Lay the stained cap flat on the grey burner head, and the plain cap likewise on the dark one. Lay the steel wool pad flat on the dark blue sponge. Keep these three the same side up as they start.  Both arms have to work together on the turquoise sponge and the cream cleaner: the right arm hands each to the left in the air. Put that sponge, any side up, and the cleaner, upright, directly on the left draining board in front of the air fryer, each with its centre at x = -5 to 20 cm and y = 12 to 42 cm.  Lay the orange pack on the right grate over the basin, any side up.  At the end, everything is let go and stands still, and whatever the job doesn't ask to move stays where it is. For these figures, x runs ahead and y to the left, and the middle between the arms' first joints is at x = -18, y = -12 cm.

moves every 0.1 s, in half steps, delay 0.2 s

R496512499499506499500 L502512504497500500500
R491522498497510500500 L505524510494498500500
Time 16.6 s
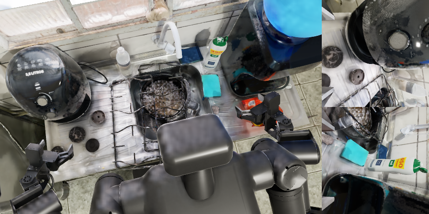C575 R588733323462557572589501546107e607701200 L399734281510560579599504485107e446701171

R477548492493522502485e494492489 L509556522487496499493
R470568491490532499485e487494488 L514580532483496498493
R450578484486536501476 L520590537481498496490
R441576484487542502484 L518590536483498498493
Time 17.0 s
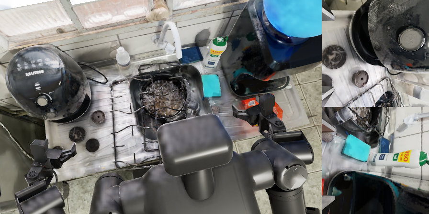C575 R587739324473559576594500534100e604702199 L400742284508565575599503487104e444702173

R429556489487544505479e434536507 L514564529487498499495
R423544489487544505486e461538521 L511540521490498499500
R428528493489538503482 L503516511
R430522493489534503489 L502504507
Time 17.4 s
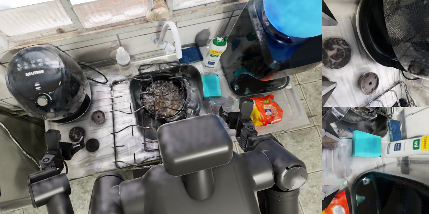C575 R578753321499567574600500502075e594706199 L403758289507573568599500489095e438706178

R448512498494524503490e487530529
R462506500497512503495e498518520
R483504501
R492500503
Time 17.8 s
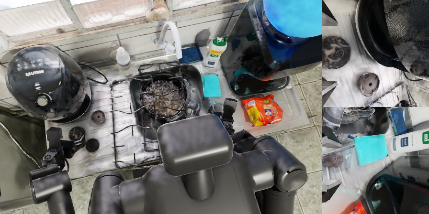C575 R568757319515571569598500479060e590712204 L404759290507574567599500489094e437706180

hold
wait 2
R496512504 L499512504
R496522510 L499522510
R499538518e532514527 L502538518
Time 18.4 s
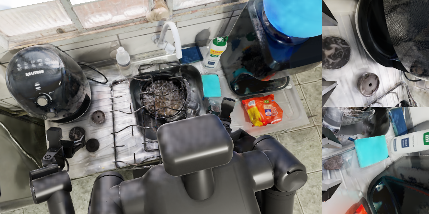C575 R566757319515572568598500478058e590714206 L403759290507574567599500490094e437707180

R502548524e542516534 L504548525
R505540521 L505540521
R502526515 L505526515
R500510508501500501469e533504520 L500510508503502500471
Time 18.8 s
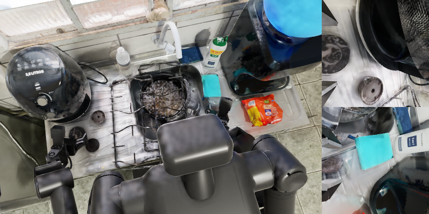C575 R566765322515572568598500478058e595716210 L403767294507575566599500490094e436709183

R502502504501500501469e546500521 L500502503501502499471
R500502500500498500477 L500498500500500500478
R500506497499500499492 L500500497500498500489
R500490497 L500486497500500500489
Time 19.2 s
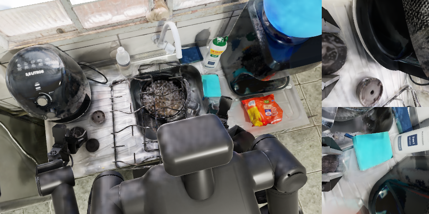C575 R567766325515571569598501478033e600717213 L404768296508574567599500489077e436710184

R501474496 L500472497500500500489
R496440519e518514533 L520452513500502500490
R495416541e512532563 L538440530500504500490
R494430557506498500500 L569456558503508500490
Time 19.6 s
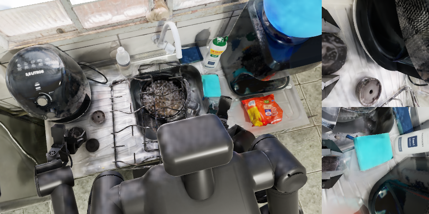C575 R566763323515573567598500478028e600718215 L404766295507574566599500490077e436710185

R494458554506500500500 L589478577504512501490
R498482531e516512542 L596492578503512500490
R498490514e532500527 L585490573503510500490
R500498503 L562490554503508500490
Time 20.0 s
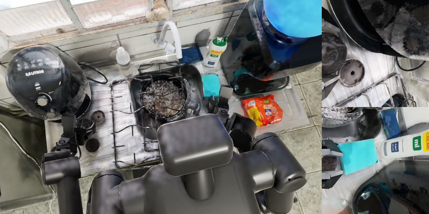C575 R565753331515572567598500478028e601723225 L417760305510575566599500485077e434713190

L541490538503506500490
L516494518
Re512496505 L506494508
Re512496505 L501496501
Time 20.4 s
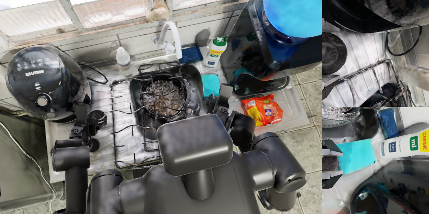C575 R565753332515572568598500478028e604723228 L428760314513575565598500481077e433717198

L501496501
L501496501
hold
hold
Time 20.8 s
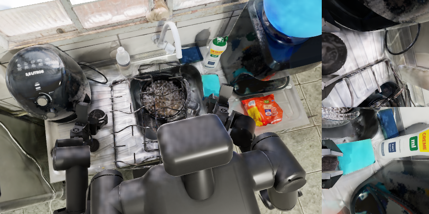C575 R565753332515572568598500478028e605723229 L428759314513574566598500481077e433717199

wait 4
R492500512500498500500 L500508503
R484502523500496500500 L500518506
R464502551500490500500 L500524503
R448504574501486501500 L501522501
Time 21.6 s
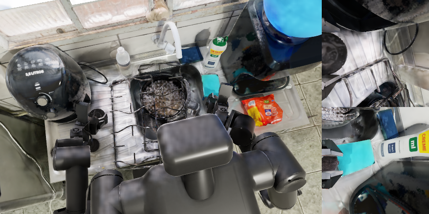C575 R564753334515572568598500479028e604724232 L428760315513574566598500480077e433717199

R437500600504484501500 L500514500500500500514
R431500610501480501500 L501508499499500499509
R433498620501480501500e476508635 L500504497499500499506
R440496624503480500500e483494634 L500504497
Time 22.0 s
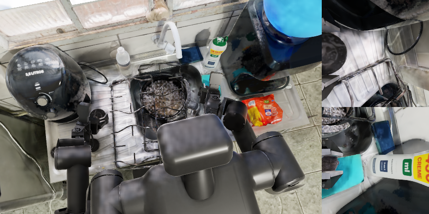C575 R554755348508572569599500489028e600728248 L428762316513574566598501480081e433718199

R451496626503478500500 L500492492
R457496626503478500500 L498480485
R469494619501482499500 L492470452
R476494609501482499500 L487472420496500502500
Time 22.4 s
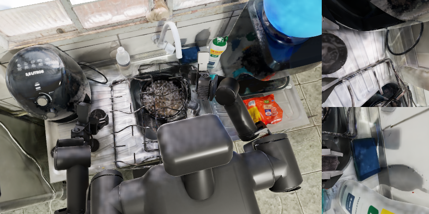C575 R542756372496572569600501504028e595727272 L428761315513574566598500481085e433717197

R486494580501488499500 L480490386490500502500
R494496551503494497500 L479504369487502502500
R494498521 L478512371487502502500
R499498507 L480514378487500502500
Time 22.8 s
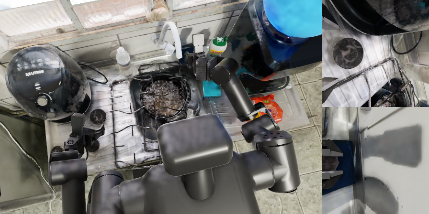C575 R537756390489572569599501515028e593722289 L425756299513575565598501479085e436710185

L487512411492500500495
Re510494507 L492508441493500499495
Re510494507 L495506470
L498504487
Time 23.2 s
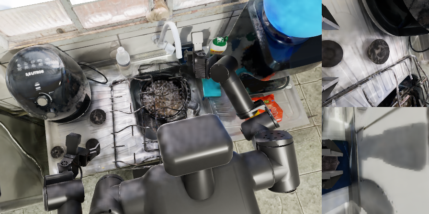C575 R537756392489571569599500516028e593720291 L422757280513579560598500478082e442698170

L500502494
hold
hold
hold
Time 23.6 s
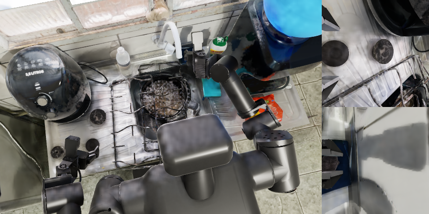C575 R537756392489571569599500516028e594720291 L422757278513579559598500478080e443696169

hold
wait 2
R499512510 L502512504
R499524518 L503524508
R499530516 L503542517
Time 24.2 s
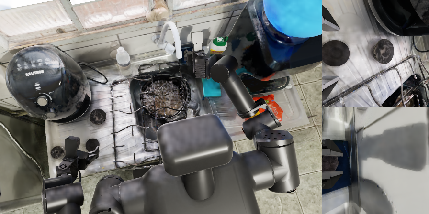C575 R537756392489571569599500516028e594720291 L422758277514580559598500478080e443696169

R498528509 L505552524
R497518503499498501524 L506544520
R497506500499498501524 L505528515
R501488487500500500518 L500512508501500501471
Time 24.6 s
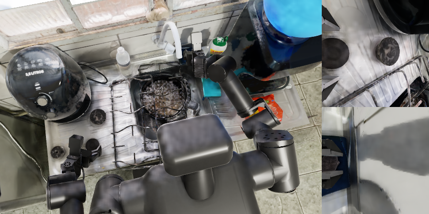C575 R537761395489571569599500516031e594719292 L422766280514580559598499478080e442699171

R502474477500500500506 L500502506501500501471
R499456442503502500510 L500500503500500500480
R499444412506504500509 L499504499499498501489
R514468385509502502519 L499486499499498501489
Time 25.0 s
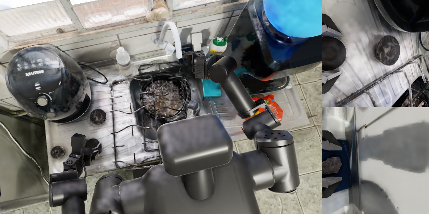C575 R537757392489571569599500515052e595720290 L423768282514579560597500478063e441700172

R536498375513504504515 L499470499499500501489
R573532380510506501521 L467448494
R592546386506506500514 L437438488
R599544398507506498518 L390458480
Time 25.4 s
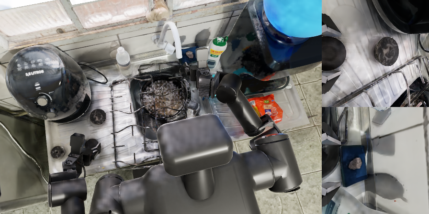C575 R541751371490565576599501512072e604724272 L422764281513580559598500478063e440699172

R591540402506504500512 L366484474
R566530425501502499511e550462405 L362500470
R548522449500502497506e526474434 L372498474
R522508477 L407496485
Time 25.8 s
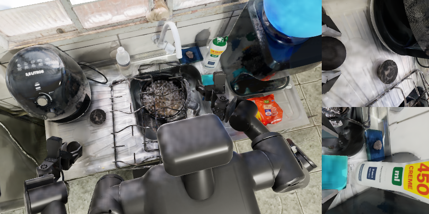C575 R558758353492560580600501509091e621719249 L402758276514580559597500478063e435696172

R508506488 L439496492
L475496501
L489496503
L499496504
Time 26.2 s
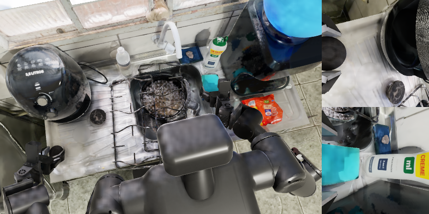C575 R563760348494560580600500508095e623716242 L385759272513580559598500479063e429695175

L499496504
L500496506
L502496504
L500496503
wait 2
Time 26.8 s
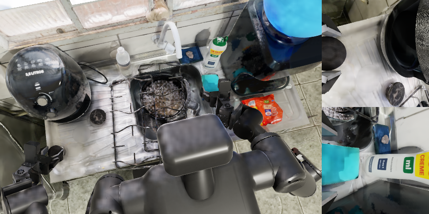C575 R563759348494560580600500508095e623716242 L385758273513580559598500478063e429695175

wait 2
R500508506 L500508500
R499518513 L499518501
R498534520 L499524501
R495544526 L497524500
R495536520 L499514499500498500514
R495524514 L499506499499498499514
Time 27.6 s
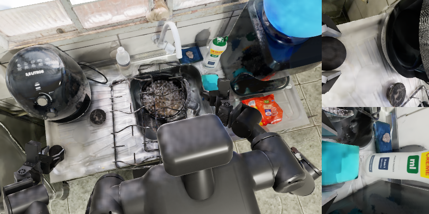C575 R563764351494560580600500508095e622717243 L385761274513580559598500478063e429695176

R495510506499500501471 L499502499500498500511
R497502497499500501471
R496500496500500500478 L498488493
R497504494499500501492 L498474487
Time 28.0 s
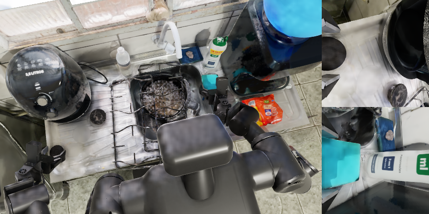C575 R563767354494560580600500508082e620719245 L385762274513580559598500478076e429696176

R490490490499500501494 L527458500509514502500
R482476487497500500494 L557452515514526505500
R458442475503492497494 L585460532520534508505
R436416466507486495504 L599466543524538509505
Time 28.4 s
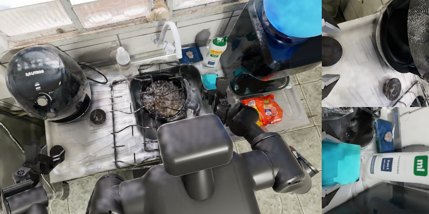C575 R562766353494560580600500508072e621718245 L388755275516577562596503472076e430695174

R421428465514470491500e509496511 L607472547526542507506
R418452471519456485500e522486523 L607472547526542507500
R421470471520452481500 L605472548526542507505
R420470469520450481500 L607468552527542509500
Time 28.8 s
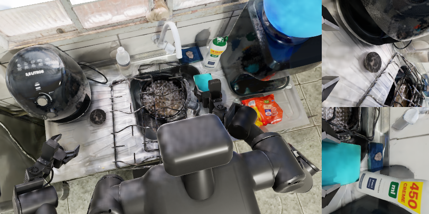C575 R548751347482553583596491526072e623717248 L410747285531565569582518446082e433695173

R420472469520450481500 L605466554527542509505
R422470472520450481500 L607466555527542509500
R422470472520452481500 L607466555527542509500
R424466473523452481500 L607462555529542510500
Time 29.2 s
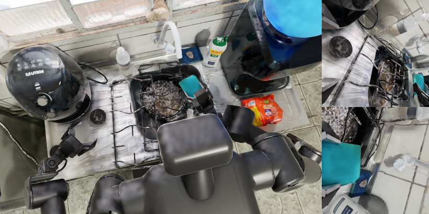C575 R534746341463546581582475552072e628713256 L429741294546556569564533431087e431697176

R422466472523450481500 L607462555529542510505
R424468473523452481500e494490563 L607460555529544507505
R423468475522452482500e487492561 L607460555529544507506
R422468472522452482500 L604462558529542510500
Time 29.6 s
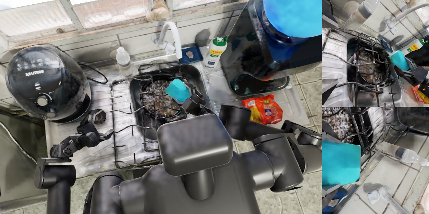C575 R519740336442540571555456570072e630709269 L450734304563546563539551423091e424702186

R425466475525452482500 L597462554527538509500
R424466473523452481500 L588462552526536507500
R428468477522454482500 L561474537519526506500
R431468480522458485500 L539482525512516505500
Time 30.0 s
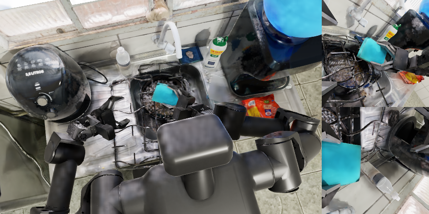C575 R503734329425540554522439576072e626707282 L471727314576540551514567427095e416706202

R451476488515470489500 L518492513506506503500
R467484491511482494500 L506498505
R484492499506492497500
R491498498
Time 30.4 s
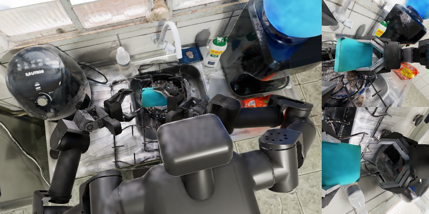C575 R492729325418542538497429571072e621704293 L478723318580538546505572431095e415709212

hold
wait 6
L507504507501502501500
L516510512
L533516523500502503500
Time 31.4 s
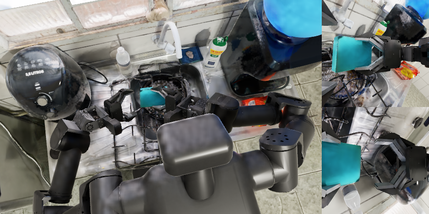C575 R491729325417542537495428569072e620704295 L478724318580538546505572431095e415710213

L545522531502500504500
L541514527
L530506517
L513502509501500499471
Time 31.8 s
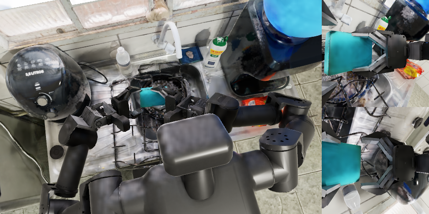C575 R491729325417542537495428569072e620704295 L484728323579540546502573432095e418713217

L504498504501500499471
L499498501500500500479
L500496500500500500494
R498498496
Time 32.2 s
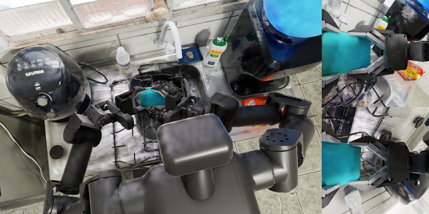C575 R491729326417542537495428569072e620704295 L487729324579540546503573432072e420715219

hold
hold
L501498499500502500506
L500498500
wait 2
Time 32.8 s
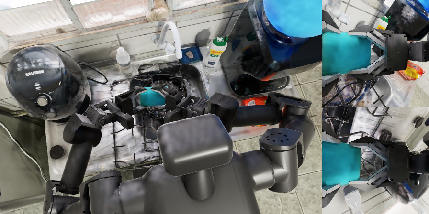C575 R491729325417542538495428569072e620704295 L487729324580540546502573432071e419715219

hold
R501500499500500500525
R501500499500500500525
R501502501500500500519
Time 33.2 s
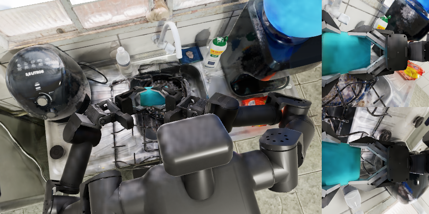C575 R491728325417542537495428569075e620704295 L487729324580540545502573432071e419715219

R505504507501502499506
R518496501
R534488493
R561480496497512506500 L486502492497494497500
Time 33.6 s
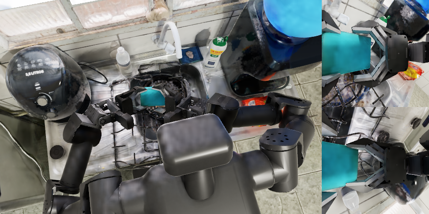C575 R491728324417542536494428569096e621703294 L487728324580540545502573432071e419715219

R584478507495524514500 L471504481494488495500
R583494528491536522500 L437510456485476489500
R574512547488544525500 L410516436480464484500
R569522553488548525500 L389524419474458481500
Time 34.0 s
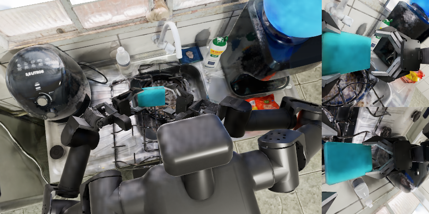C575 R503724325419537545508430571096e631699288 L482728322578538550509572431071e419713213

R570522554488548525500 L383528411471456478500
R569522553487546526494 L383530411471454478500
R572522555487548526494e503522443 L385534413472452480500
R572522555487548526494e496530442 L392538414472452480500
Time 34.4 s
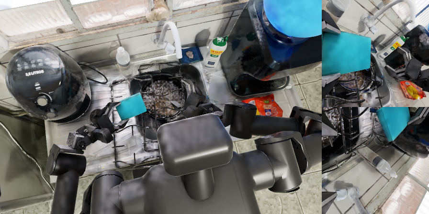C575 R516727335431527568544441568096e636699277 L461730309567536565539557428071e423704190

R570520551488548527500 L396542415471454478500
R573520554488548527500 L402548418471454478500
R571520552488548527500 L405554420472454480500
R574520555488548527500 L412558421474454478500
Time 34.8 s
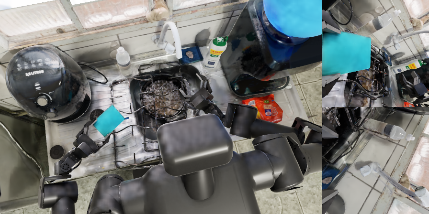C575 R530730346452522585574458552090e635704267 L439736293549540577569535437071e436696172

R573520554488548527500 L415562421474454478500
R574518555488550527494e453550457 L418564421474454478500
R573516554488550527494e446552458 L418562424475454480500
R573516551490546526494 L435572443482468487500
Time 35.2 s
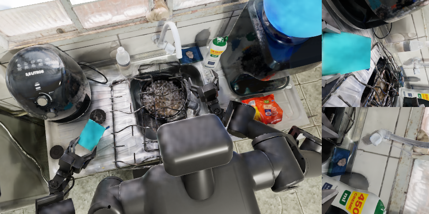C575 R545734356479523595594479526090e630711260 L422748279531549582590513459071e446692165

R568514550491544524500 L453580462488480492500
R551510536492532517500 L477566484496492496500e485518513
R531502526498520511500 L491546498e481512512
R518496516500510506500 L499522501499500499526
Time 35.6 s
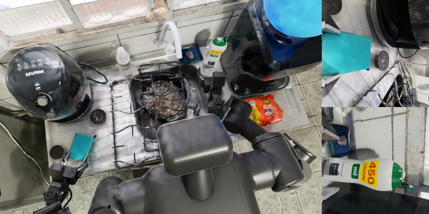C575 R558738365503530595600497497084e621719255 L410762268518556581597501477071e449692164

R509498508 L499506501499500499526
R504496504 L499498501500500500519
R503498503 L500498500500500500505
R503498503
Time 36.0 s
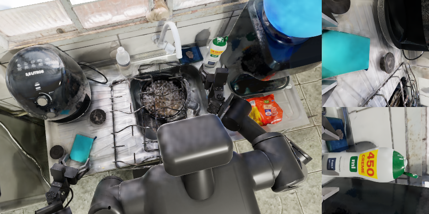C575 R560739367508531595600501492084e618720255 L409766268518556581598500478094e447693166

R503496503
R503496503
R503498503
hold
hold
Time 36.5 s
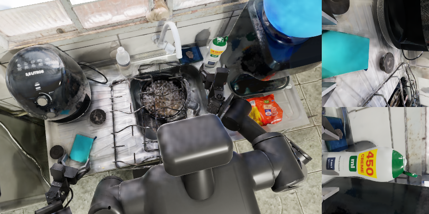C575 R561738368508531595600501491084e618721255 L409766268518556581598500478097e447693166

hold
R502502513 L498488490
R502504524 L495474482
R504506542 L506440479501504501500
R507510558 L519410479503508500500
R507508563 L547402514506516497500
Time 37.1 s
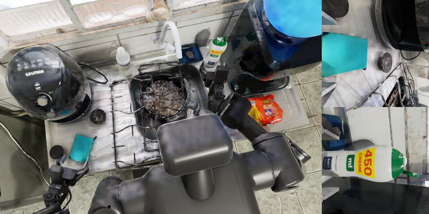C575 R561739371509530595600501491084e617721257 L409762267519555581597500478097e447691164

R505508562 L568408547507520495500
R505504545 L583408566510524495495
R504504531 L583406569510524495495e466480504
R501502514500500500460e487506505 L585408567511524494495
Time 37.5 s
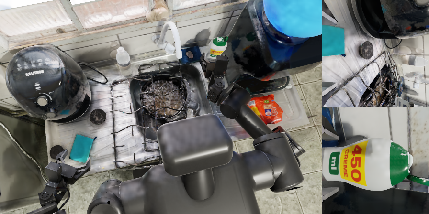C575 R563741382509530595600501491084e614722264 L419743272529551581595498467096e447683160

R499502504499500499460e490506499 L585408567511524497500
R499500499499500499460 L586408566511524497500
R500502497500500500467 L588404567513524495500
R501502499500500500468 L587406565511522497495
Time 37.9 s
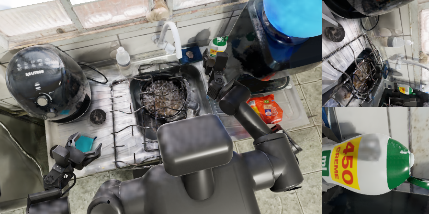C575 R563741385509530595600501490060e612723266 L436725285544544579588497453091e440681163

R500502500500500500469 L589406563513522498495
R501486493 L592404563513524498495
R502470489 L592404563513524498500
R489438462501492499490 L587410559514522499500
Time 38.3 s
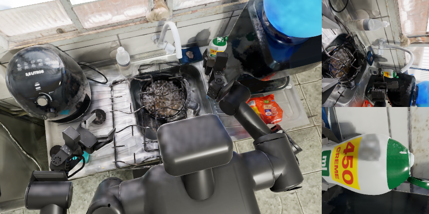C575 R563741385509531595600500490058e612723265 L454706297557536574580496440087e426684171

R475410444503484500490 L580416555514520499500
R443424420504470501490 L558440537508516500500
R423450404504460501490 L535460524506512503500
R407470392501454501490e538478459 L513482512
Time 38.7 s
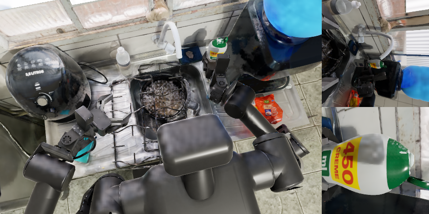C575 R559731376501532595600500499058e618720263 L471690308567529568571499430085e409685189

R404470392500454500490e530480468 L503494506
R400468399501456501490
R394466405501454501490 L499500504
R386466411501454501490 L497500503
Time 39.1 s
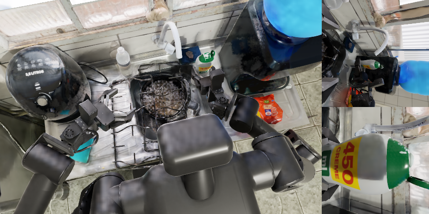C575 R540725356472532591596500529058e625716257 L474686310570529566568500427085e404682195

R381462420503456503490
R374458430503456503490 Le497490497
R370456437504456504490 Le497488497
R366452444506458505490e419540558
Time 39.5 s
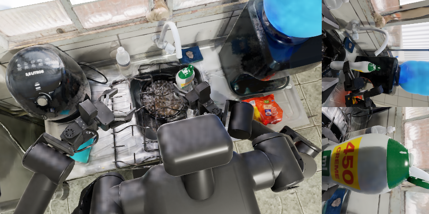C575 R518721338446533577582500558058e623716262 L474686310570528566569501427085e404682196

R365456449504458504490e403538560
R372458455502462504490
R381458458502464504490
R414466469503474506490
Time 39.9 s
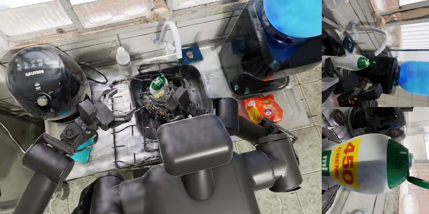C575 R492716326425533557561500579058e609722272 L474686310570529566569501427085e403681195

R444472481504484504490
R474484493503492503490
R488486495
R497490500
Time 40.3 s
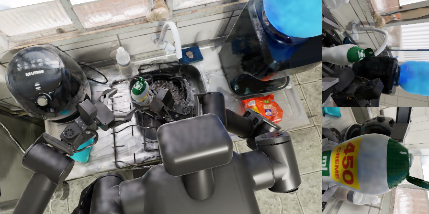C575 R477712321417532545547500588058e598724281 L473686310569529566569501427085e403681195

R497490500
R497490500
R497490500
R499492499
R499494499
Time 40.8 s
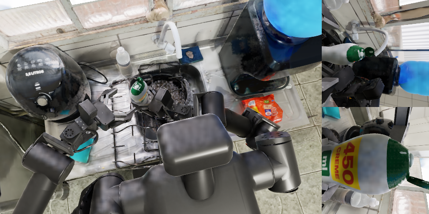C575 R476711321416531544547500588058e597724282 L474686310569529566569501427085e403681195

R500496500
hold
hold
hold
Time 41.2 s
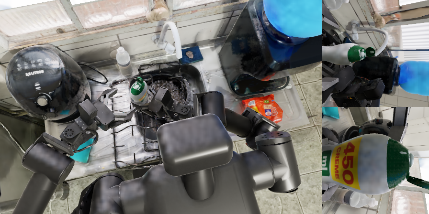C575 R476711321416531544546500589058e597724282 L474686310570529566569501427085e403681196

hold
L510504510
L521510519
L542518534
L557524547
L552524538
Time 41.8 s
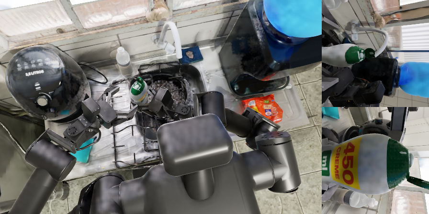C575 R476711321416530544546500589058e597724282 L476687314569528567570501428085e400677200

L538522524
L517510511499502501460
L507506501499502501460
L500500500500500500462
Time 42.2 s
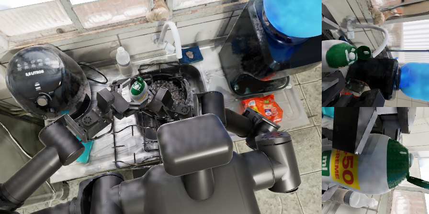C575 R476711321416530544546500589058e597724282 L484691321569528566569501428080e393666216

L500500500500500500481
L500500500500500500488
L500500500500500500490
L500500500500500500490
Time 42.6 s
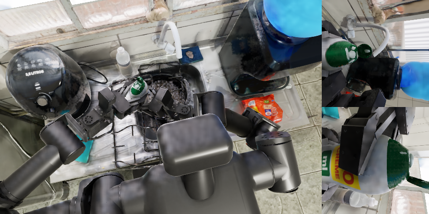C575 R476711321416530544547500589058e597724282 L485691321570528566569501427048e392664217

L500500500500500500490
R500500497500500500532
R500500497500500500532
R500500497499500499527
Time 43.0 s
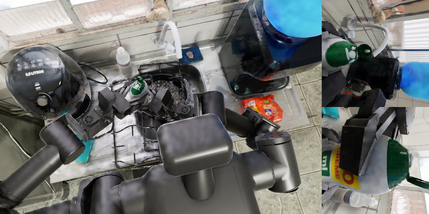C575 R476711321416530544547500589059e597724282 L485691321569528566569500427047e392664217

R501510501498502496510 L501494501
R515506495 L501494501
R532504486
R570502469499502499500 L488500492
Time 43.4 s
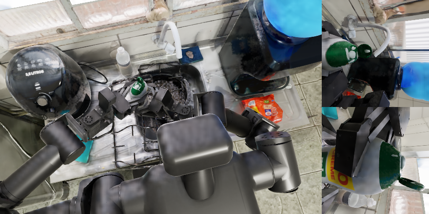C575 R476709320415530544547500588087e598724281 L485692321569529566569500427047e393665217

R602504458497504500500 L477502484500498500490
R624532475493520502500 L448504465500492497490
R631560493490532502500 L426504448501490499490
R636580498486538501505 L401508436501486496490
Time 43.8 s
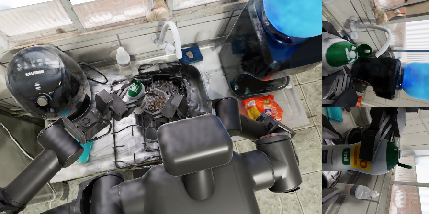C575 R491708316417528548550501587087e613720273 L481692318569530566569501428046e396671209

R636584495485540502505 L392510428500486497490
R638580483485538502506 L392526422497482497490
R640578472483538501500 L398536419497482497490
R640566458483536501500e560382438 L412552413496482496490
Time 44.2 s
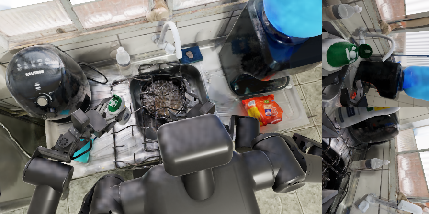C575 R517718317431526567571510570091e637703253 L463694305565528571573502432046e415685182

R637556447483534501500e545388452 L419564411497482497490
R638552439483534501500 L430572411496484496490
R636550435485532502500 L436578413496484496490
R638550439485534502506 L457580444496488496490
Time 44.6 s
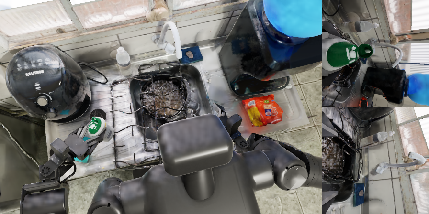C575 R545726311449528581586518548094e649681242 L445703288557529577580502440046e438684164

R639550444483534501506 L473580470497494494490
R641550456485536502507 L491556489
R643554466485538502500e489464435 L497536497e490506505
R642556479487540502500e485478437 L503514503501500499540e487494502
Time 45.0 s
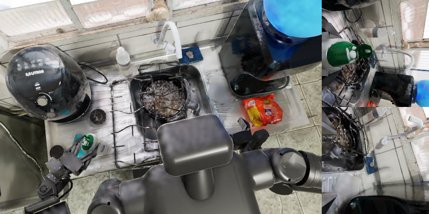C575 R572733302468533589594525524099e651668238 L437719278553530580583500445046e449685161

R645554487489542503500 L504506501500500500540
R630552498489536503505 L504504498499500499538
R619552501489532503505 L504504498497500497518
R582538502493522502500e497502492 L494498483499500499507
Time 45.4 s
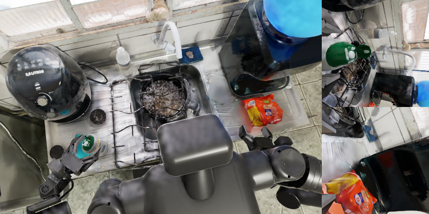C575 R600743299492539592595530495102e650664230 L436721278552528580584501445080e448685161

R551526504494514500500e495502487 L485490469
R526514502497508500500 L462476441e509456481
R510506498 L447466419e513442477
R506504497 L452478428
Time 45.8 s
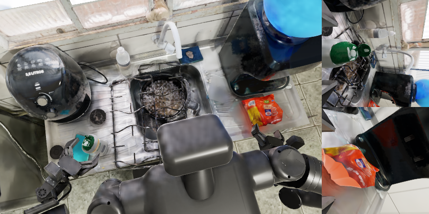C575 R615749300504543590593532481105e649664229 L434719274553527580583501445092e449683160

R504506496 L465488449
R504506496 L485494475
R504506496 L493502490
R503504497 L500502497
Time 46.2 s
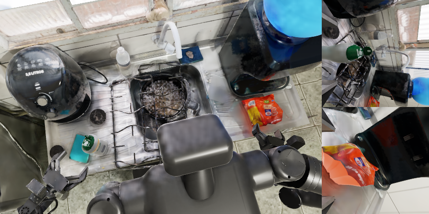C575 R615749300504543590593532480105e649664229 L427714263553528580583501445092e451675157

R501504499
hold
hold
hold
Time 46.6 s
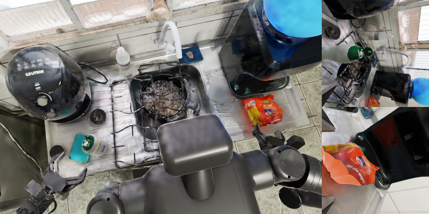C575 R616750300505543590593532480105e649665229 L426714262552529580584501445092e451675157

R500506511
R502512524500498500500
R502520545
R500524559
R496516551
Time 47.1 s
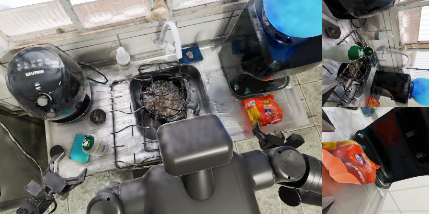C575 R617752302505544590593531479105e649666230 L426714262552529580584500445092e451675157

R494508536
R496504516500498500464
R498500509500498500464
R497498506500498500471
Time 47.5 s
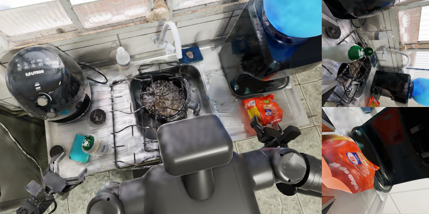C575 R617755310505544590593531480103e650670233 L426714262552529580584500445092e451675157

R497500503500498500487
R496488499500498500488e500490494
R494476495500498500488
R488452486
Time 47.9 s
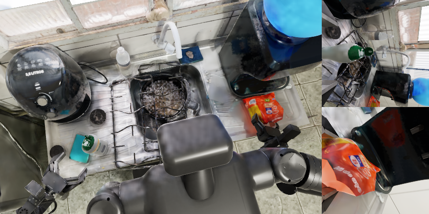C575 R617755311504544590593531480083e650669234 L426714262552529580584500445092e451675157

R484436482
R484446485
R490464488
R494482495
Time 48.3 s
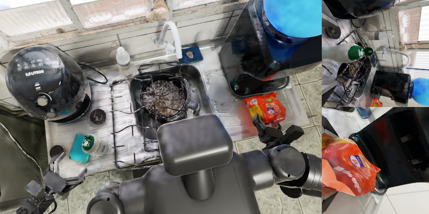C575 R615746308504544590593531481083e651662235 L426714262552529580584500445092e451675157

R497490500
R500494503
R499496504
R497496503
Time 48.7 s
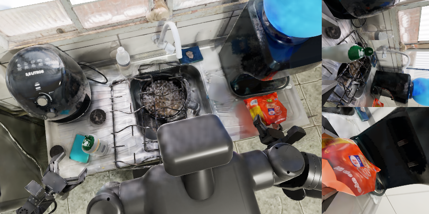C575 R614743307503545589593531481083e652659235 L426714262552529580584500445092e451675157

R497496503
R499496501
hold
hold
hold
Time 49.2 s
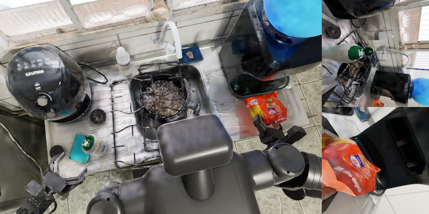C575 R614743307503544590593531481083e652659235 L426714262552529580584500445092e451675157

R482498505500496500490
R466498510500494500490
R426496521500484500490
R392496528500476500490
R368492536501472501490e499546513
R361490538501472501490e495556512
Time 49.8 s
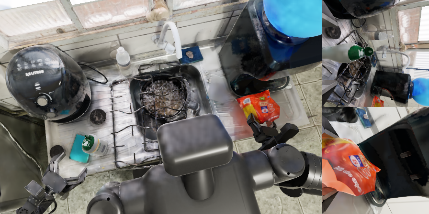C575 R603743309497545589595530488083e652662237 L426714262552529580584500445092e451675157

R362484546504472501490
R360482551504470501490
R359480558504470501490
R362478563503472503490e468598517
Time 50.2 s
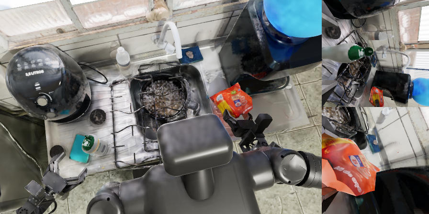C575 R576742316479545587595529508083e651673240 L426714262552529580584500445092e451675157

R366474572504472504490e457610520
R369472577504472504490
R369470580506474503490
R369470583506474503490
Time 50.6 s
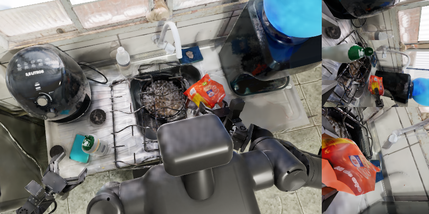C575 R549741327461546580592529527083e644691246 L426714262552529580584500445092e451675157

R388490571506480503490
R407508559506486503490
R445526530501492501490
R474526514e470526497
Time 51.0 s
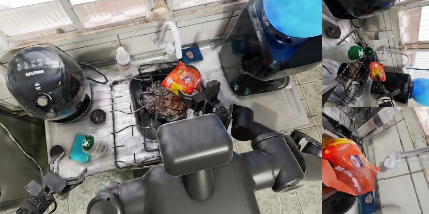C575 R526739340449544574586529542083e631710258 L426714262552529580584500445092e451675157

R493518502500500500525e485512489
R497510497497500500525
R500504500500500500519
R500502500500500500506
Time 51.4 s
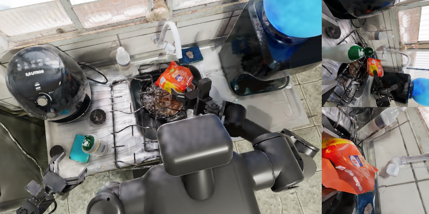C575 R521743343447543573585529544093e625716259 L426714262552529580584500445092e451675157

R508496488
R516490474
R535476453
R548466436
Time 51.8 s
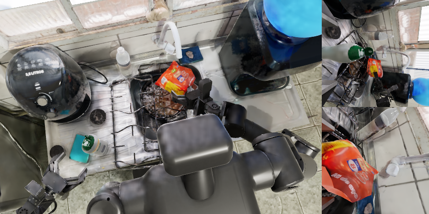C575 R521742342447543573585529544106e626714258 L426714262552529580584500445092e451675157

R539474443
R528486458e531464472
R515496478e515484481
R505500491
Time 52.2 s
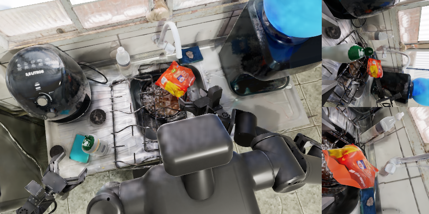C575 R529736332447543573585529544106e635706254 L426714262552529580584500445092e451675157

hold
hold
hold
hold
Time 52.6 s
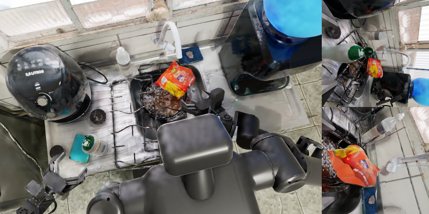C575 R530736330447544573585529544106e636705252 L426714262552529580584500445092e451675157

hold
hold
hold
hold
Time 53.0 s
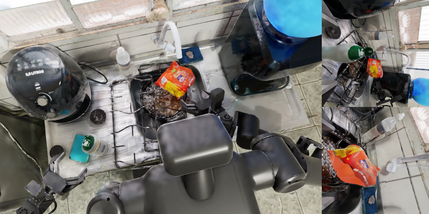C575 R530736330447544573585529544106e636705252 L426714262552529580584500445092e451675157

hold
hold
hold
hold
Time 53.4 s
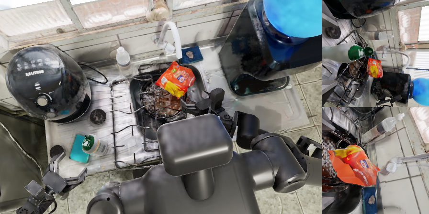C575 R530736330447544573585529544106e637704252 L426714262552529580584500445092e451675157

hold
hold
hold
hold
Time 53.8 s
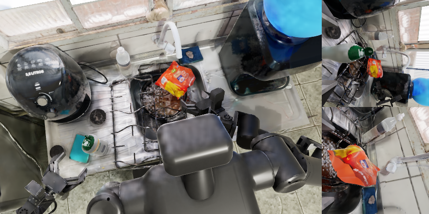C575 R530736330447544573585529544106e637704252 L426714262552529580584500445092e451675157

done
